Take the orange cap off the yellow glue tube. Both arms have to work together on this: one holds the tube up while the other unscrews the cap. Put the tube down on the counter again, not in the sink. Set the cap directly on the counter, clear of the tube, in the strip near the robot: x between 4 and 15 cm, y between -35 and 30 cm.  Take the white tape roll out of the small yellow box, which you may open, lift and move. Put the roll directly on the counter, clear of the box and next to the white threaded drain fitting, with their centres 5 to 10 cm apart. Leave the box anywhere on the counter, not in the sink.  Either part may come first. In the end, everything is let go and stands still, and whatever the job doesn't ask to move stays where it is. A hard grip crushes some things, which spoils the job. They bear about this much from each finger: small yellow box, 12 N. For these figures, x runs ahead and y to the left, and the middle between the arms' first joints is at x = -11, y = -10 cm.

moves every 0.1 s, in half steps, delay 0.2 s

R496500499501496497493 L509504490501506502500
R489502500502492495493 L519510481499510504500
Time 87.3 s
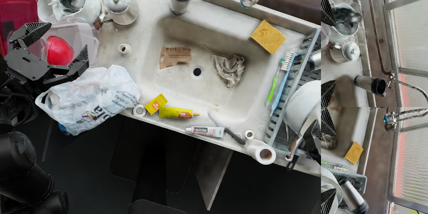C599 R607615230503557582600499497095e562607118 L448617279542557571586499450095e422607161

R481506494505486492487 L533520462498518507494
R476510492507480489490e491474439 L546524451500526511494
R481514488503486490493e506472440 L538522457499520509495e463470462
R486516486502486487490 L537524455498520507494e458468466
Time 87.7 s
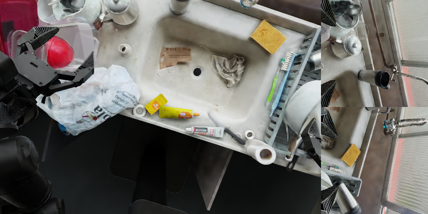C599 R603613231497552585599493508084e560605114 L454620273547559566580503440092e418604156

R478512491506480487492 L541526449500526511500
R479514488503482490494e517466447 L541528449497524510500
R477514489503484490490e529460445 L541526449497524510500
R474514488503480486492 L547526447500526511500
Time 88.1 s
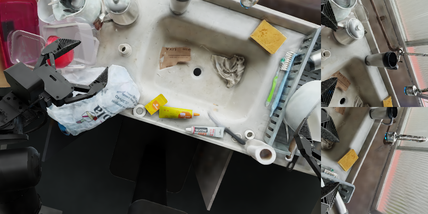C599 R599615230491549587597484519075e560600104 L462624264553562558569507428087e411598149

R474516488503482490494 L543524448499524509500
R464516489503486501491e519468465 L543524448497524510494
R454514489501488508492e522466467 L547526447498526511494e457470509
R457516486498488507494 L546522450499526509495
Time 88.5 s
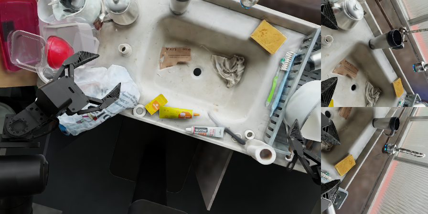C599 R593615229484545588593477529067e564594096 L470629255558566548555512418086e405592147

R449514489499490515490 L543524448499526509495
R438514488498492524492 L545526448500526511500
R443512489498494524494e510478480 L546522450499524509500
R443512489498494524491e517474477 L547522449499526509500
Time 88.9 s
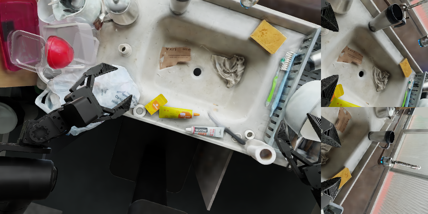C599 R582618227472543586592487536056e565590092 L479634245560571537539515409079e397588151

R439518484495492523492 L547524449500528511500
R442516487497494522494 L544520452499524509500
R441512489498494524490 L546518451501524508494e489504546
R436512489499494526492e509486488 L549520448501528508494
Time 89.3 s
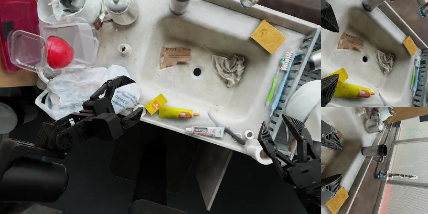C599 R570619224462538584591503540048e566587090 L487639235561575526521516404079e392586160

R443512489498494524494e519482487 L547520449498526507495
R443518484495492523491 L543526455498520507492
R440514488498492524492 L544530452500518506493
R441510489498494524494 L545530454500518506495
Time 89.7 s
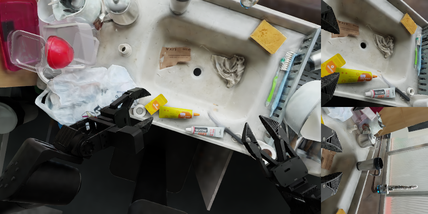C599 R558621223452531582587519544039e565586088 L496643226560579516504517402072e391588169

R450510492497496522495e509494497 L538532459499512504495
R459508493498496518500e518492496 L533530467e522522496
R467512491498496511500 L526528472e520518484
R472508493499496509500 L523522475
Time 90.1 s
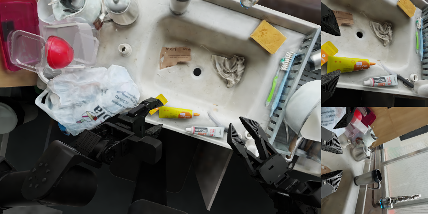C599 R548623221444524579582533548032e565585088 L503650218558581513496518402065e394592175

R477506495499498509500 L517518483
R484502497500498506500e516496498 L512512487500502500500
R489500498500498506500e521494499 L509510490
R490506495 L510508492
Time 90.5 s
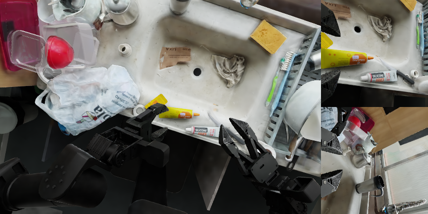C599 R543623220442520579579538549032e566585088 L507654214558581511495517402065e397594173

R490506497499500504500 L508508493
R491504499 L508506493
R491504499499500504500e511498500 L509506495
R491502499e513496500 L508508493
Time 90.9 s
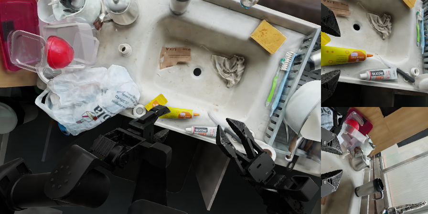C599 R541624220440519578577540549032e568585088 L508655213558581511495518402065e398595172

R492506496499498503500 L505506496e507504485
R497502497 L503502497e506504487
L501502497
hold
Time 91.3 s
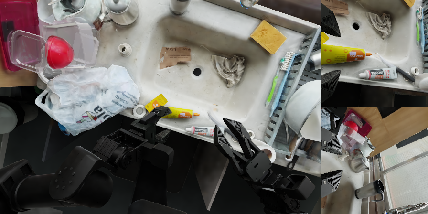C599 R540624220440518578576542550032e569584088 L509656212558581511495518402065e399596171

hold
L515524501
L529548504
L536560506498500501492
L534554507500500500492
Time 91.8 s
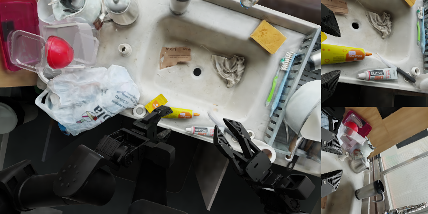C599 R540624220439518578576542550032e569584088 L512661212558581511495518402065e402598171

L532544506500502500494
L524538502
L517524505
L514518503
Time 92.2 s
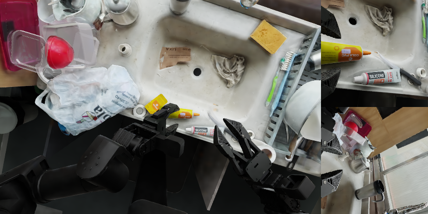C599 R540624220439518578576542550032e569584088 L518670214558581511494517402057e408602171

L516516503
L515516501
L513514500
L511512500
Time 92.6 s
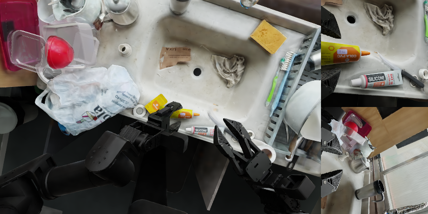C599 R540624220439518578576542550032e569584088 L520674214558581511494517402057e411604172

L509510501
L509508501
L509508501
L509508501
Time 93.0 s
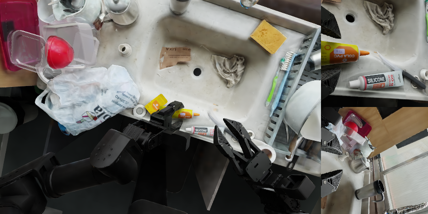C599 R540624220439518578576542550032e569584088 L522676214558581511494517402057e412605172

L504504501499500498460
L504500499499500498460
L500500500500500500460
L498502501501500502461
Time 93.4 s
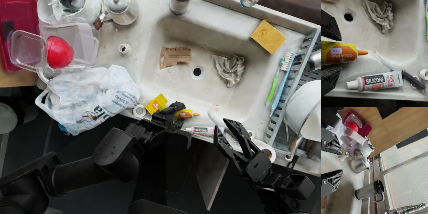C599 R540624220439518578576542550032e569584088 L523677214559580510494517402040e413605172

L498502501501500502461
L498500501500500500461
hold
hold
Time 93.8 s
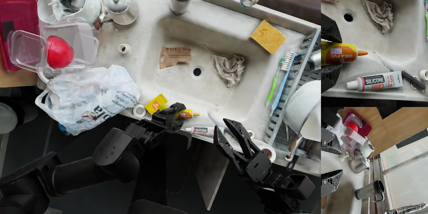C599 R540624220439518578576542550032e569584088 L523677214559580510494517402040e413605172

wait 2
L502486499
L504472501
L513446506503506497490
L516430514506514494490
L516428526509522488490
L512432534510528488490
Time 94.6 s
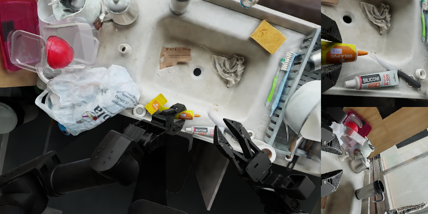C599 R540624220439518578576542550032e569584088 L523669215559580509490518402040e412604176

L507436542513532489490
L507436544514532486490
L504438545514532486490
L503440544512532487490
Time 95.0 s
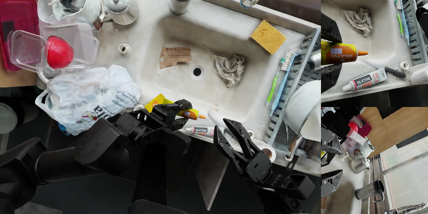C599 R540624220439518578576542550032e569584088 L526656220568574499470526408040e406601186

L504440547513532489490
L504440547513532489490
L504440547514532486490
L504442547514530486490
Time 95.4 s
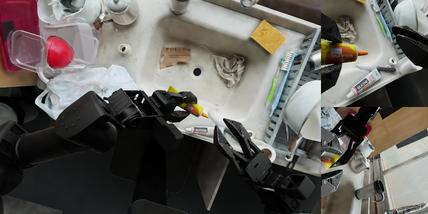C599 R540624220439518578576542550032e569584088 L527644227572568486452536420040e403596197

L504444545513528489490
L505446543511528490490
L505460532508520493490
L505472526506512494490
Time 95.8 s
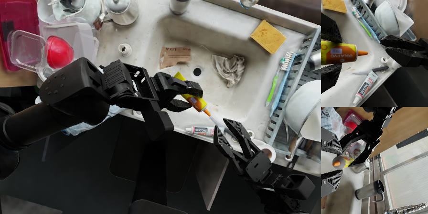C599 R540624220439518578576542550032e569584088 L527634234573563475439546436040e404593206

L505482509502506495490
L505492507
L504494501
L504494499
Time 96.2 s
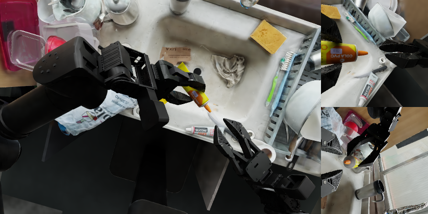C599 R540624220439518578576542550032e569584088 L527631237574562473437549440040e406592210

L504496499
L504496499
L504496499
L502496499
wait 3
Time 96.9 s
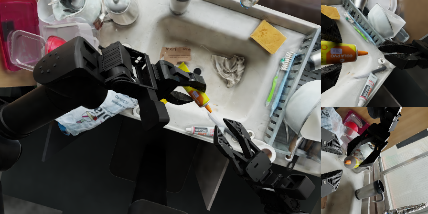C599 R540624220439518578576542550032e569585088 L527630237574562473437549440040e406592210

hold
R488504515500500500492
R478506527500500500492
R475504532500500500494
R487500522
R491500516
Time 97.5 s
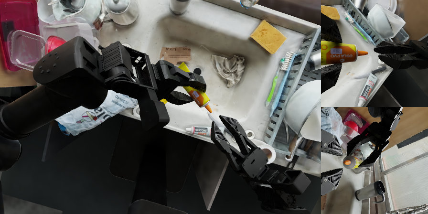C599 R537625223439518577576542550025e569587090 L528630237574562473437549440040e406592210

R489504517
R487504517
R490502514e510508511
R494502513e512506510
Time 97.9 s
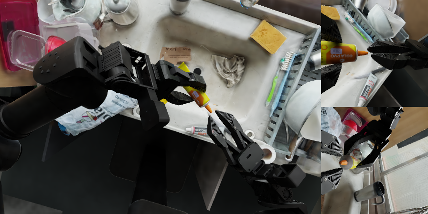C599 R535626226439518577576542550025e569589093 L528630237574562473437549440040e406592210

R493502511
R491500512
R491502510
R495502508
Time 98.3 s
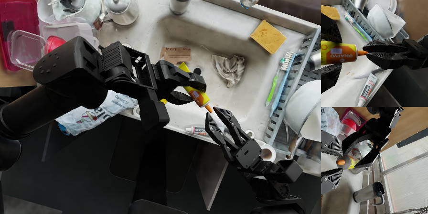C599 R533626228439518577576542550025e570591094 L528630237574562473437549440040e406592210

R498502505500500500476
R499500504500500500476
R499500503500500500484
R498500501500500500490
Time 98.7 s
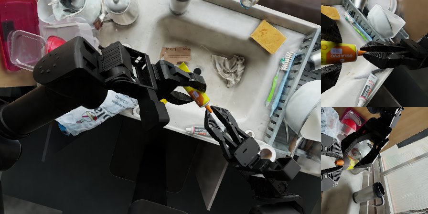C599 R533626229439518577576542550012e570591095 L527630237574562473437549440041e406592210

R498500501500500500490
R498500501500500500489
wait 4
R500500500528492465490
R500500500557484428490
R498502494564480417490 L499502496
R498504494564480417490 L499504496
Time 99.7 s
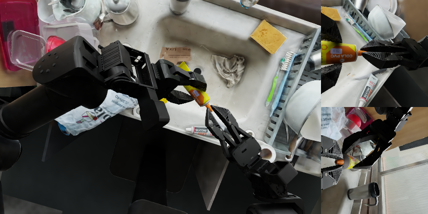C599 R533626229440518578580509560012e572591096 L528629237574561473437549440041e406592210

R499502496564480417490
R501502497564480417490
R502500499565480415490
R502500499565480415490e507506512
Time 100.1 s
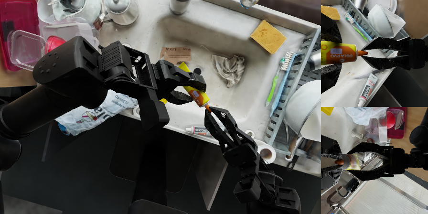C599 R533626229440518578553435555012e576592098 L527630237574562473437549440041e406592210

R504498499566480417490
R504496499566480417490 L502496499
R503494501538488452490 L502496499
R503494501509498488490 L502496499
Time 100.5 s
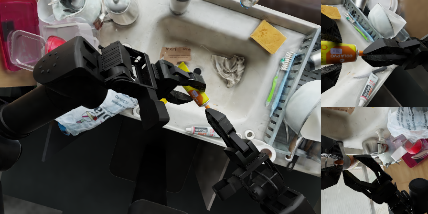C599 R533627228440517578492402515012e578592100 L527630237574562473437549440041e406592210

hold
hold
hold
hold
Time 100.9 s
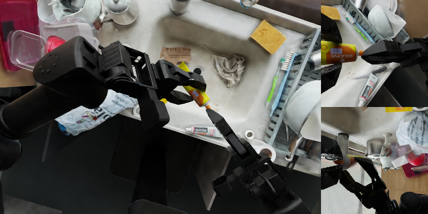C599 R533626229440517578487402512012e578592099 L528630237574562473437549440041e406592210

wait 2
R503498497
R505498492
R507498491
R507500491 L499504503
R507500491 L499504503
R509500490 L499504503
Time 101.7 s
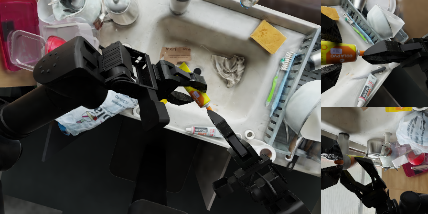C599 R534625227440517578487402512012e578591098 L528629237574561472437549440041e406592210

R509500490 L497502503
R507500491
R507500491
R509500490
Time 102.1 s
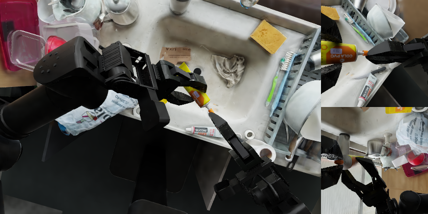C599 R535625226440517578487402512012e579590097 L528630237574561473437549440041e406592210

R509500490
R507500491
R504500494
hold
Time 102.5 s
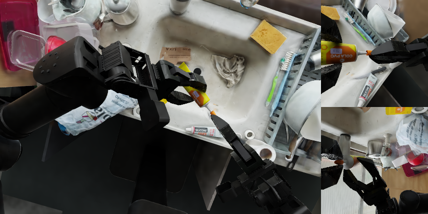C599 R536625224440517578487402512012e579589096 L528630237574562473437549440041e406592210

hold
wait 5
R503504497497500497490 L501506496499498503490
R508510493492500495490 L502510493497494503490
R515520484483500487490 L502518482491490505490
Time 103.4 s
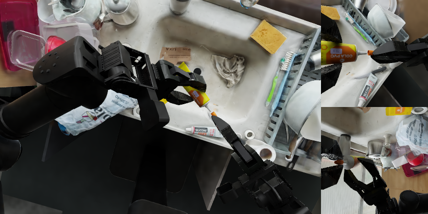C599 R537625224440518578486402512012e580588095 L527630237574562473437548439041e406592209

R522528477477500483490 L502526476486486507490
R527530473474500480490 L502534470484482510490
R530534470473500478490 L504536464483478511490
R530534470473500478490 L505536460480478509490
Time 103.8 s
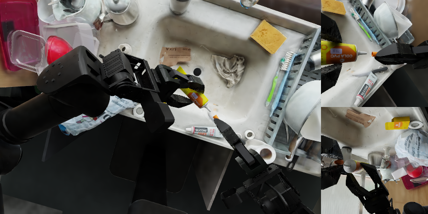C599 R541631219443537574476407528012e583584093 L527635234573564477442540429041e405594206

R529536468470502477490 L505536460480480509490
R530534470470502477490 L504538463481480511490
R528530471473500478490 L505536462481478511490
R528532471473500478490 L505534462480478509490
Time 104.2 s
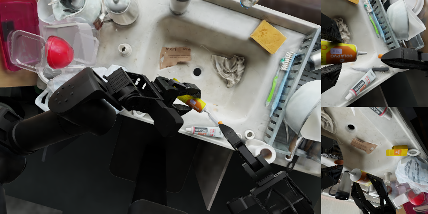C599 R547638213452561563462420547012e587580093 L527643228571567480452525416041e406597200

R528532471473500478490 L505534460480478509490
R527532473471500479490 L504536463483478511490
R527530475471500479490 L507536461482480509490
R525528476474500480490 L507536461480480509490
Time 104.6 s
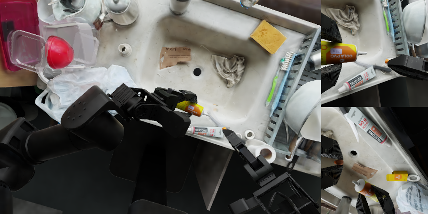C599 R553646206464580548450440563012e592579095 L527651222569571483467510406041e409601194

R525528476474500480490 L504536464481478511490
R525530474473500478490 L505536466482478509490
R525530476473500478490 L506536464482478509490
R526530478474500480490 L502548470484482508490
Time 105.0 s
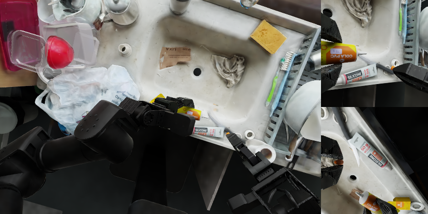C599 R559653199478593530443463573012e595582100 L528659216566574485482496402041e413605187

R527528480476500481490 L504550475488488507490
R517518489484500486490 L500540483491494505490
R512514493488500491490 L500530489
R514514491488502491490e512506521 L502530493497498499490
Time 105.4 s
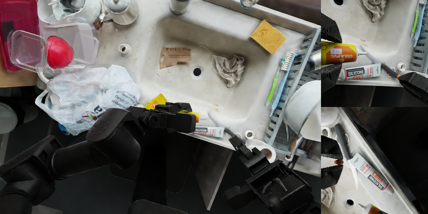C599 R564658195490599513439483577012e597586106 L527668212563576485492487401041e417607182

R512514491490502491490 L500530494
R510512492491500493490 L500524494
R509510495492500495490 L501518496
R506506498496500495490 L503512497
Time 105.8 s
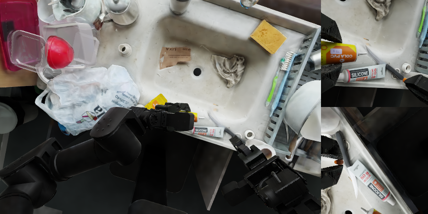C599 R566660192496600506438493579012e599587110 L527673211564576485493486401041e417607180

R504504499497502497490e515494512 L503510497
R503504497e519492512 L503508497
R508504497497500497490 L501510497
R505506496494500496490 L503510497
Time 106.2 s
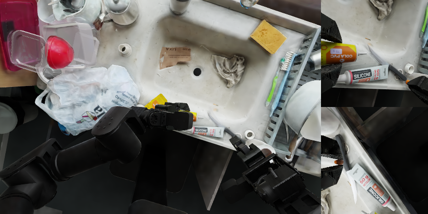C599 R567661192498600503439496579012e600587112 L527676211564576485493486401040e417607179

R505506496494500496490 L503510497
Re512494509 L503506497498500501515
Re513492506 L499506496498500501515
L499506496499500503512
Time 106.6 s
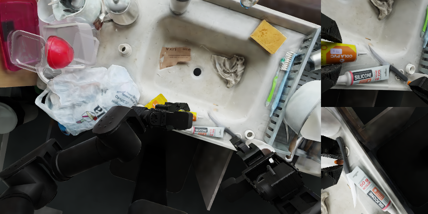C599 R567662191500600501439500579012e601587113 L527677211564575485493486401041e418607179

L501502497500500500506
hold
hold
hold
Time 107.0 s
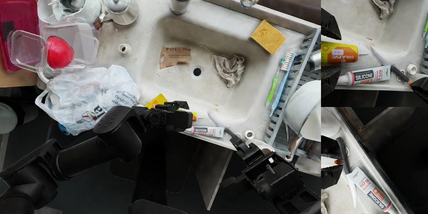C599 R568662191500600500439500579012e602586114 L527678211564575485493486401053e418607179

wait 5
R501508497 L496484499
R502516495 L492468501
R504532488 L478450504501494502500
R505544483 L466442506503490503500
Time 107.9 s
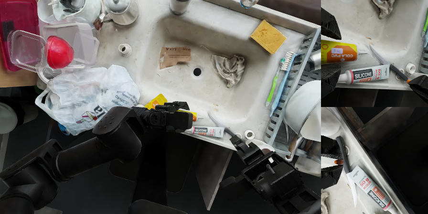C599 R568663191500600501439499579012e602586114 L527675210564575484493485401054e416607178

R505550483e504496499 L453458504503480503500
R502550487e503500501 L441480507504472505500
R505538492 L430496502505466507500
R503526497 L430502502505464509500
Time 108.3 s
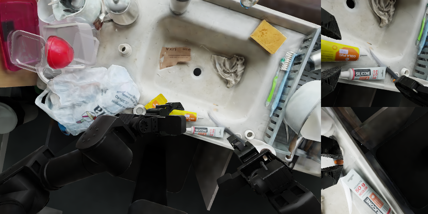C599 R568672189500600501439499579012e602586113 L518667212563577495508487401054e412604171

R500514500 L430504495503462508500
R499506498 L432502499503462508500
L434504498503464508500
L442502500502470506500
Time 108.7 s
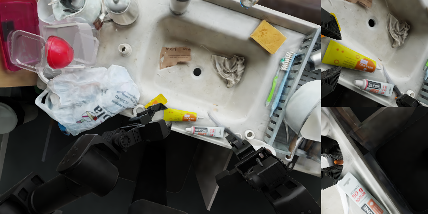C599 R568675189500600501439500579012e602587114 L504667214557580515535493406054e408598154

L456502497501478504500
L466500500503482503500
L470500500503484503500
L473500501501486504500
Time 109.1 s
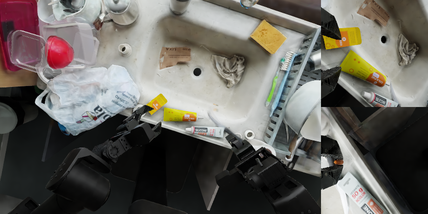C599 R568675189500600501439500579012e602587114 L495668214551582527551496414054e409592141

L477500502501488504500
L484498502501490502500
L488498502501494502500
L489498504503494501500
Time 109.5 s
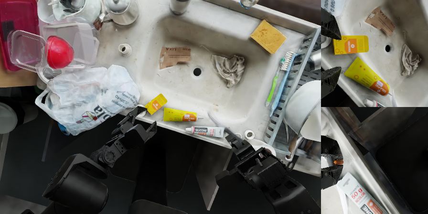C599 R568676189500600500439500579012e602587114 L490668214547583531558498419054e410589136

L489498504503494501500
L487500500501494502500e494492496
L488500502501494502500e493492498
L492500501
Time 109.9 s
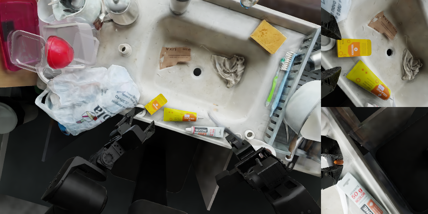C599 R568676189500600500439500579012e602587114 L488668215544583534562499422054e411587133

hold
hold
hold
hold
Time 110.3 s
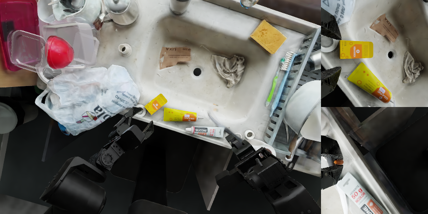C599 R568676189500600500439500579012e601587114 L487668215544583535563500422054e410587133

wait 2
R500504500
R500508500
R500510500
R498508501
R499508503
R499508503
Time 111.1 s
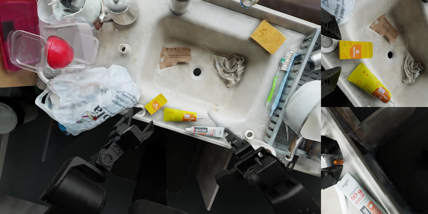C599 R569677189501600500439500579012e601587114 L487668215544583535563500422054e410587133

R500506500
R498506501
R500500500
hold
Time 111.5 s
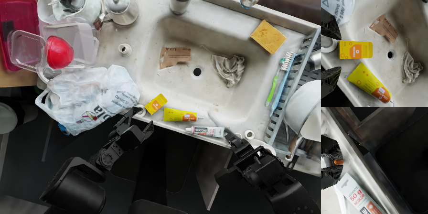C599 R569678189500600500439500579012e601588114 L487668215544583535563500422054e410587133

R500498500
hold
R500500500500500500514
R500500500500500500507
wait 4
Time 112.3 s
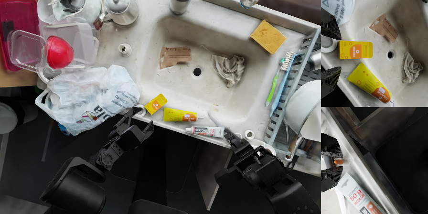C599 R569678189500600500439500579018e601587114 L487668215544583535563500422054e410587134

R500484500 L502504506
R500468500 L505510509
R502446506500500500511 L509520514500498500500
R502432510500500500511 L514528514
R502442512501500497509 L516524514
R501446515501500497515 L514520514e499516522
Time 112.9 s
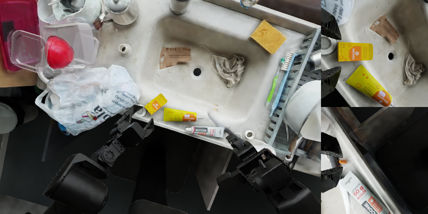C599 R568669189500600500439500579025e603586114 L488672217543583535564500423054e412590135

R500446517502500499513e523486517 L515516512e497514520
R502450523502498499509e527484522 L509516512
R504460516 L509514507
R502468516 L508512505
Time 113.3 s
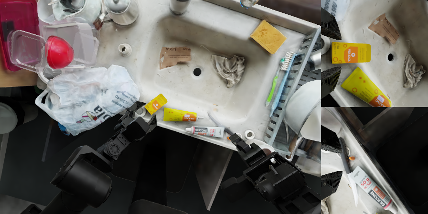C599 R568658192500600500439500579039e606584116 L490675219543583535564500423054e413593138

R502482510 L510506503
R503484508e524480513 L507504502
R502482506e529476515 L507504502e491502512
R505482507 L507504502e490502512
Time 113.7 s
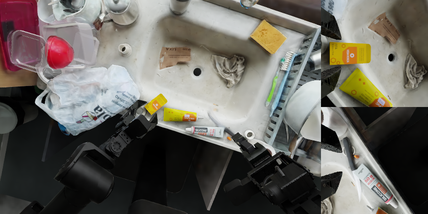C599 R568654194500600500439500579039e608583119 L490677220543583535564500423054e413594140

R500486506 L503504503
R499488504 L504504501
R499488504e520480514 L504504501
R500488506e525476516 L504504501
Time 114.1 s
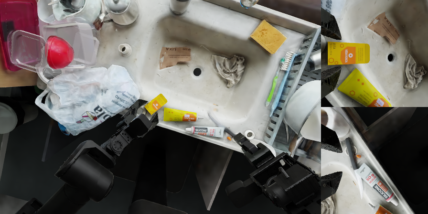C599 R568651195501600500438501579039e612580121 L491677221543583536564500423054e412594141

R504488505 L504504501
R501492504 L504502501501500497495
L504500501501500497495e494500506
L499502498500498500493e494500506
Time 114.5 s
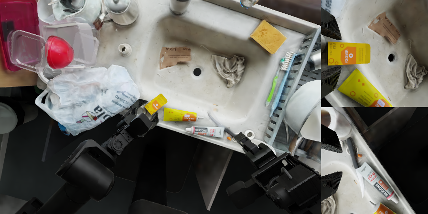C599 R568650195500600500438500579039e614578123 L492678221544583536564500423053e412595142

L500502500500500500493
L504500499499500498493
L503500501500500500494
hold
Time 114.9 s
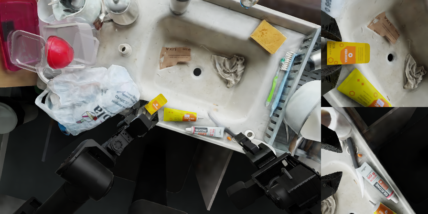C599 R568649195501600500438500579039e614578123 L492678221544583536564500423045e411594142

hold
hold
hold
hold
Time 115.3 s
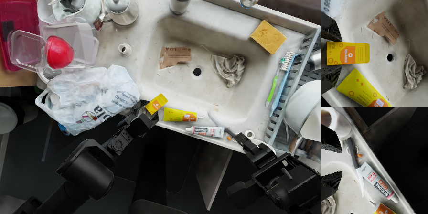C599 R568649195501600500438500579039e614578123 L492678221543583536564500423043e411594142

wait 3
L503484497501500497500
L507470495502500495500
L507462495504500494500
L508462497506500494500
L504476499
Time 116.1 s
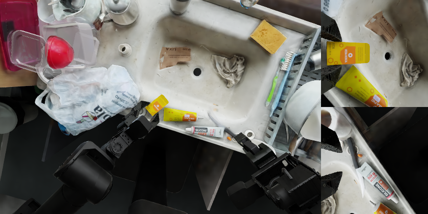C599 R568649195501600500438500579039e614578123 L493673220546581537564499423043e410593141

L498492501
L497498503
hold
hold
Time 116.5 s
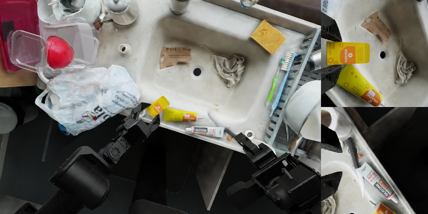C599 R568649195501600500438500579039e614578123 L493671220547579538564499423043e409592140

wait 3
L503498503e501502502
L513494508503500497500e499506509
L528486520506498494500e497510520
L539480526507498491500e494516532
L548474534508498487500e492520541
L552468539509496484500e490520550
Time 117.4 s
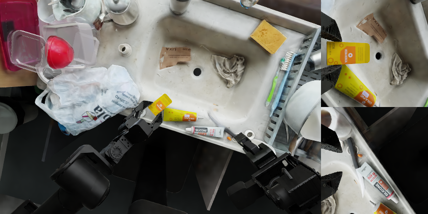C599 R568649195501600500438500579039e614578123 L498668223549576542565500424043e408593144

L552466543510494486500e489522557
L550464546508492487500e490522565
L543462548507490485500e487518571
L534464552506488487500e486514573
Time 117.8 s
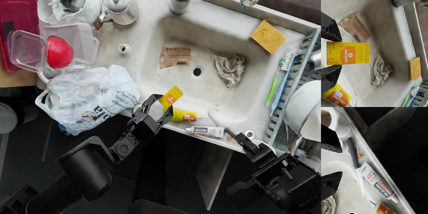C599 R568649195501600500438500579039e614578123 L508661231555568549569496428043e406596154

L522470549501484491500e488510579
L511474549499482492500e489506581
L499482549497482497500e486500579
L483492548494480502500e488496579
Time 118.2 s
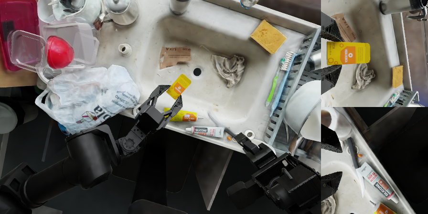C599 R568649195501600500438500579039e614578123 L513654241554563556577490437043e403598169

L473494550493478505500e489492576
L461502544490478508500e487486571
L454504542491478510500e488482566
L446508539490476514500e490482561
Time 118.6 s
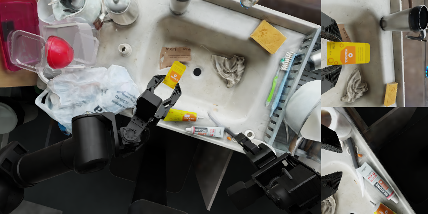C599 R568649195501600500438500579039e614578123 L507654250542568559587489452043e401597183

L444510533490478514500e492482554
L446506528490480514500e492480548
L447506523490482514500e493482539
L456504520493486511500e494484532
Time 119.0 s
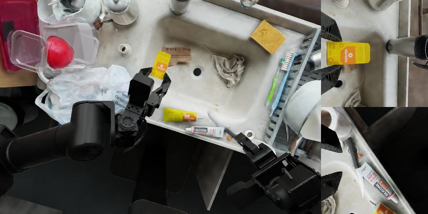C599 R568649195501600500438500579039e614578123 L495656256524577559595495468043e398593194

L465504515495490510500e495488523
L479502506496494508500e498494513
L492500503e500498506
hold
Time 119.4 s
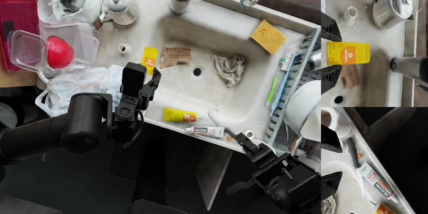C599 R568649195501600500438500579039e614578123 L488656259514581558597500476043e397591199

hold
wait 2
L493506515498508501500
L484508531498514501500
L467508556499518503500
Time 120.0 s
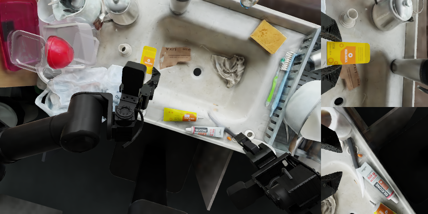C599 R568649195501600500438500579039e614578123 L488657259516581556596499473043e396589201

L464510564499522503500
L461508569499522504500
L462510567499522503500
L463508569499524503500
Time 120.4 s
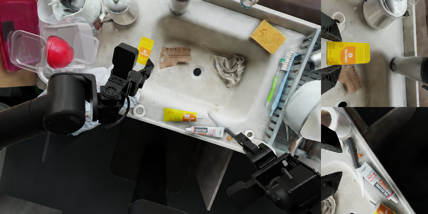C599 R568649195501600500438500579039e614578123 L482660269524583551591500458043e392581206

L459510568498522505500
L465520563496520506500
L471534555492518507500
L486546533486508509500
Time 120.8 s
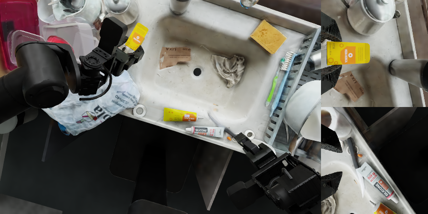C599 R568649195501600500438500579039e614578123 L475663281530585543582500443043e393577213

L499552515485502512500
L508542504483502512500
L506528504481500513500
L507508508480500516500
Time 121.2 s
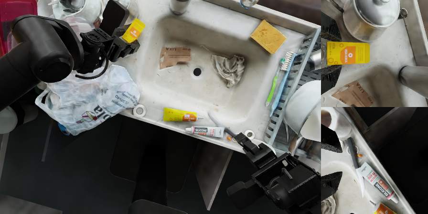C599 R568649195501600500438500579039e614578123 L472673284524592532580500439043e400580219

L508496505478500516500
L512488509478500516500
L508488510478500516500
L509490507483500511500
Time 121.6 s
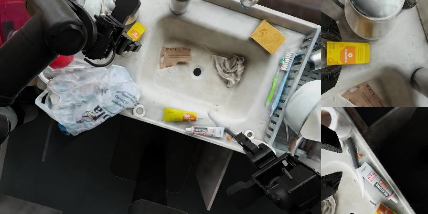C599 R568649195501600500438500579039e614578123 L472675284512598516580500440043e412582228

L507492508490500508500
L503494503493500505500e516474526
L506492498e501472521
L491484503499500504500
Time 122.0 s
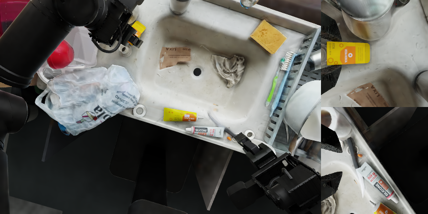C599 R568649195501600500438500579039e614578123 L474673284507600506580498440043e421580235

L493478498498500505500
L499468492502500499500
L504460488508500493500e449478489
L507460472518500485500e410480462
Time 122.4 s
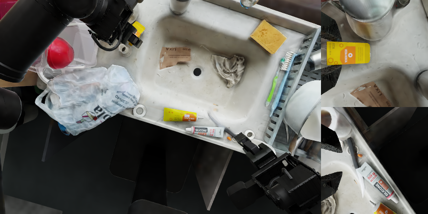C599 R568649195501600500438500579039e614578123 L473668284505600506580500440043e418576235

L508462459528498484500
L519476446522498484500
L520490450514500486500
L518494466512500491500
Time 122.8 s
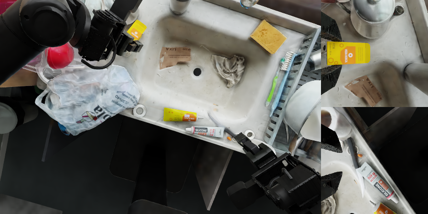C599 R568649195501600500438500579039e614578123 L475661279515596522582500442043e404574228

L511496473508500493500
L512496479508498493500
L505498485505498496500
L505500485503500497500
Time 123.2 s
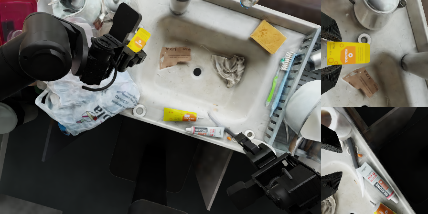C599 R568649195501600500438500579039e614578123 L478659274521593530582500443043e398574222

L505496492506500498500
L506496487505500496500
L508496487505500496500
L506498487505500496500
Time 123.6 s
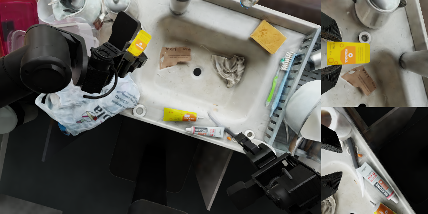C599 R568649195501600500438500579039e614578123 L480659272523591533583500444043e395573220

L505498492
L502500495
hold
hold
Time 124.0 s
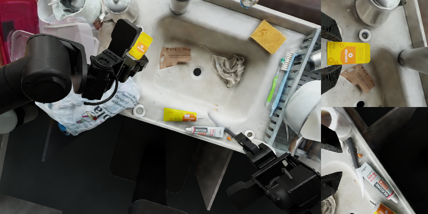C599 R568649195501600500438500579039e614578123 L480658270524590535583500444043e394573218

L507500485
L513502470502498499500
L519506446503496497500
L521510429503496497500
L518512427
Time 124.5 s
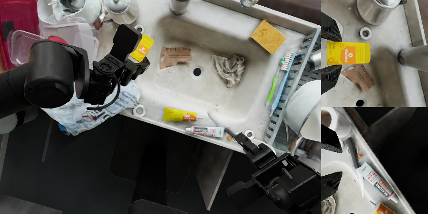C599 R568649195501600500438500579039e614578123 L482658266524589539584500446043e393574216

L521510429501498497500
L525508429503496497500
L528510418501498496500
L527510422501498497500
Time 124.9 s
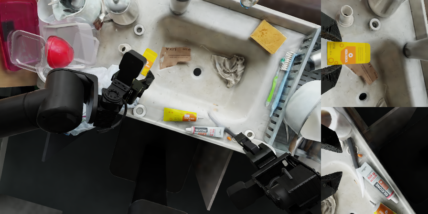C599 R568649195501600500438500579039e614578123 L486659253524588542586501449043e392577212

L527510420503498497500
L529508421
L524512419501498496500
L525510423502496495500
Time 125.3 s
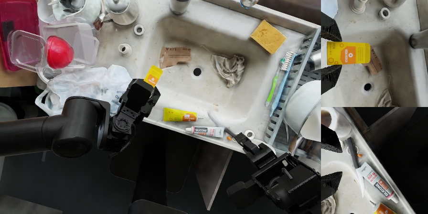C599 R568649195501600500438500579039e614578123 L490661240525586545587501450043e393583206

L524514419499498496500
L518526427501498497500
L511538436501496497500
L504540441
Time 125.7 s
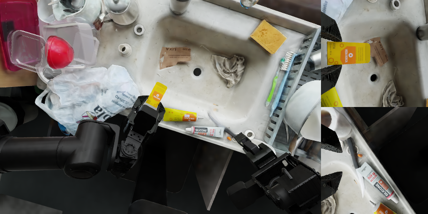C599 R568649195501600500438500579039e614578123 L495663228526583550588501453043e395588199

L501538461499498498500
L499536479
L493534481
L495526487
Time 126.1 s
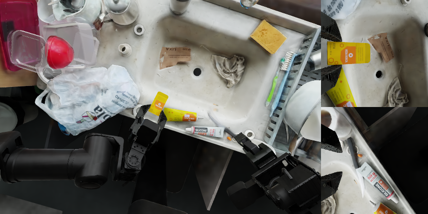C599 R568649195501600500438500579039e614578123 L495671220526583550589500454043e396591193

L498522488
L500518489
L502510493
L501508496
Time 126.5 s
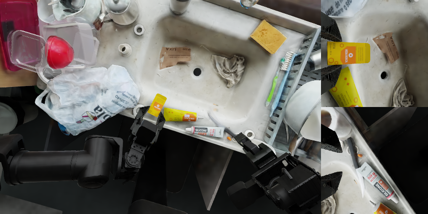C599 R568649195501600500438500579039e614578123 L494675218526583550589500454043e396592191

L501512496
L499514496
L501514496
L501508497
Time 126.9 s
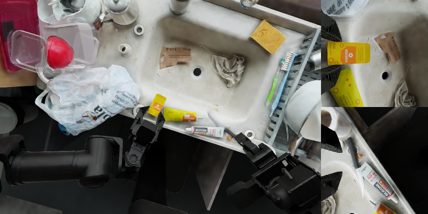C599 R568649195501600500438500579039e614578123 L494677218526583550589500454043e396592191

L502504495
L503500497
L503500497
L503500497
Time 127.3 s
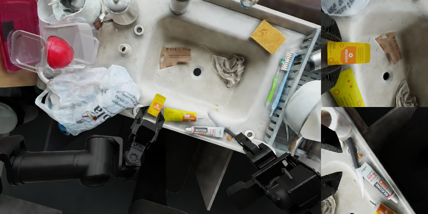C599 R568649195501600500438500579039e614578123 L494678218526583550589500455043e397593191

L503500497
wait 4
L499500498500500500510
L500500500500500500510
L500500500500500500508
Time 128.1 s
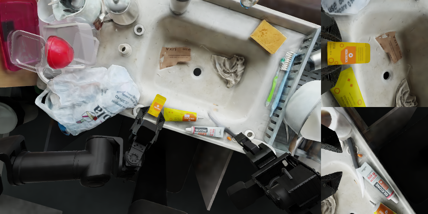C599 R568649195501600500438500579039e614578123 L494678218526583550589500454045e397593191

hold
hold
hold
hold
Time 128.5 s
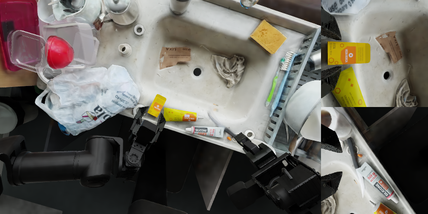C599 R568649195501600500438500579039e614578123 L494678218526583550589500454052e397593191

L499490498
L499478496
L498454494500500500505
L497436497500500500505
L502418510502500499508
L504410524502500499506
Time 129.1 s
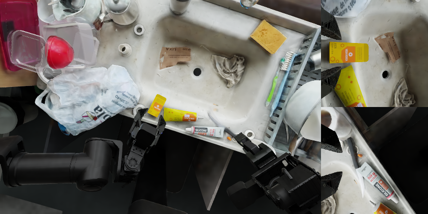C599 R568649195501600500438500579039e614578123 L494670216525583549589500455055e395591192

L509424524
L506444521
L502472512
L501490508
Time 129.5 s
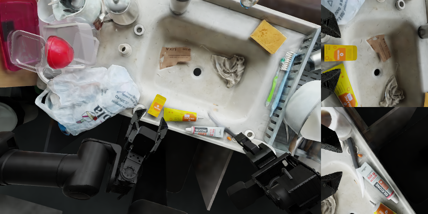C599 R568649195501600500438500579039e614578123 L494656219526583549589500455061e394589195

L497500503
hold
hold
hold
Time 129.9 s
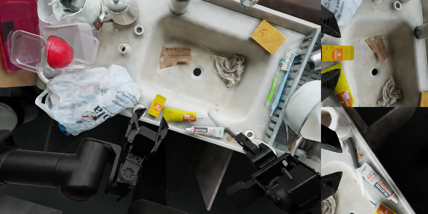C599 R568649195501600500438500579039e614578123 L495654220526583550589500454061e394588196

hold
hold
hold
hold
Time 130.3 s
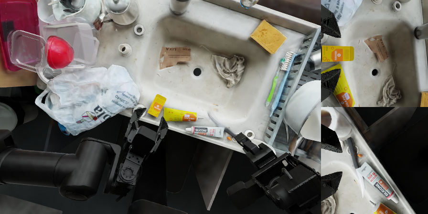C599 R568649195501600500438500579039e614578123 L494654220526583550589500454061e394588196

hold
hold
hold
hold
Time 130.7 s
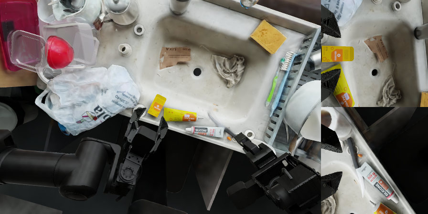C599 R568649195501600500438500579039e614578123 L494654220526583550589500455061e394588196

hold
hold
hold
hold
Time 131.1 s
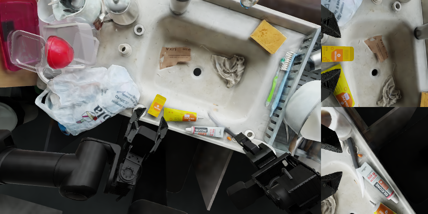C599 R568649195501600500438500579039e614578123 L494654220526583550589500455061e394588196

done
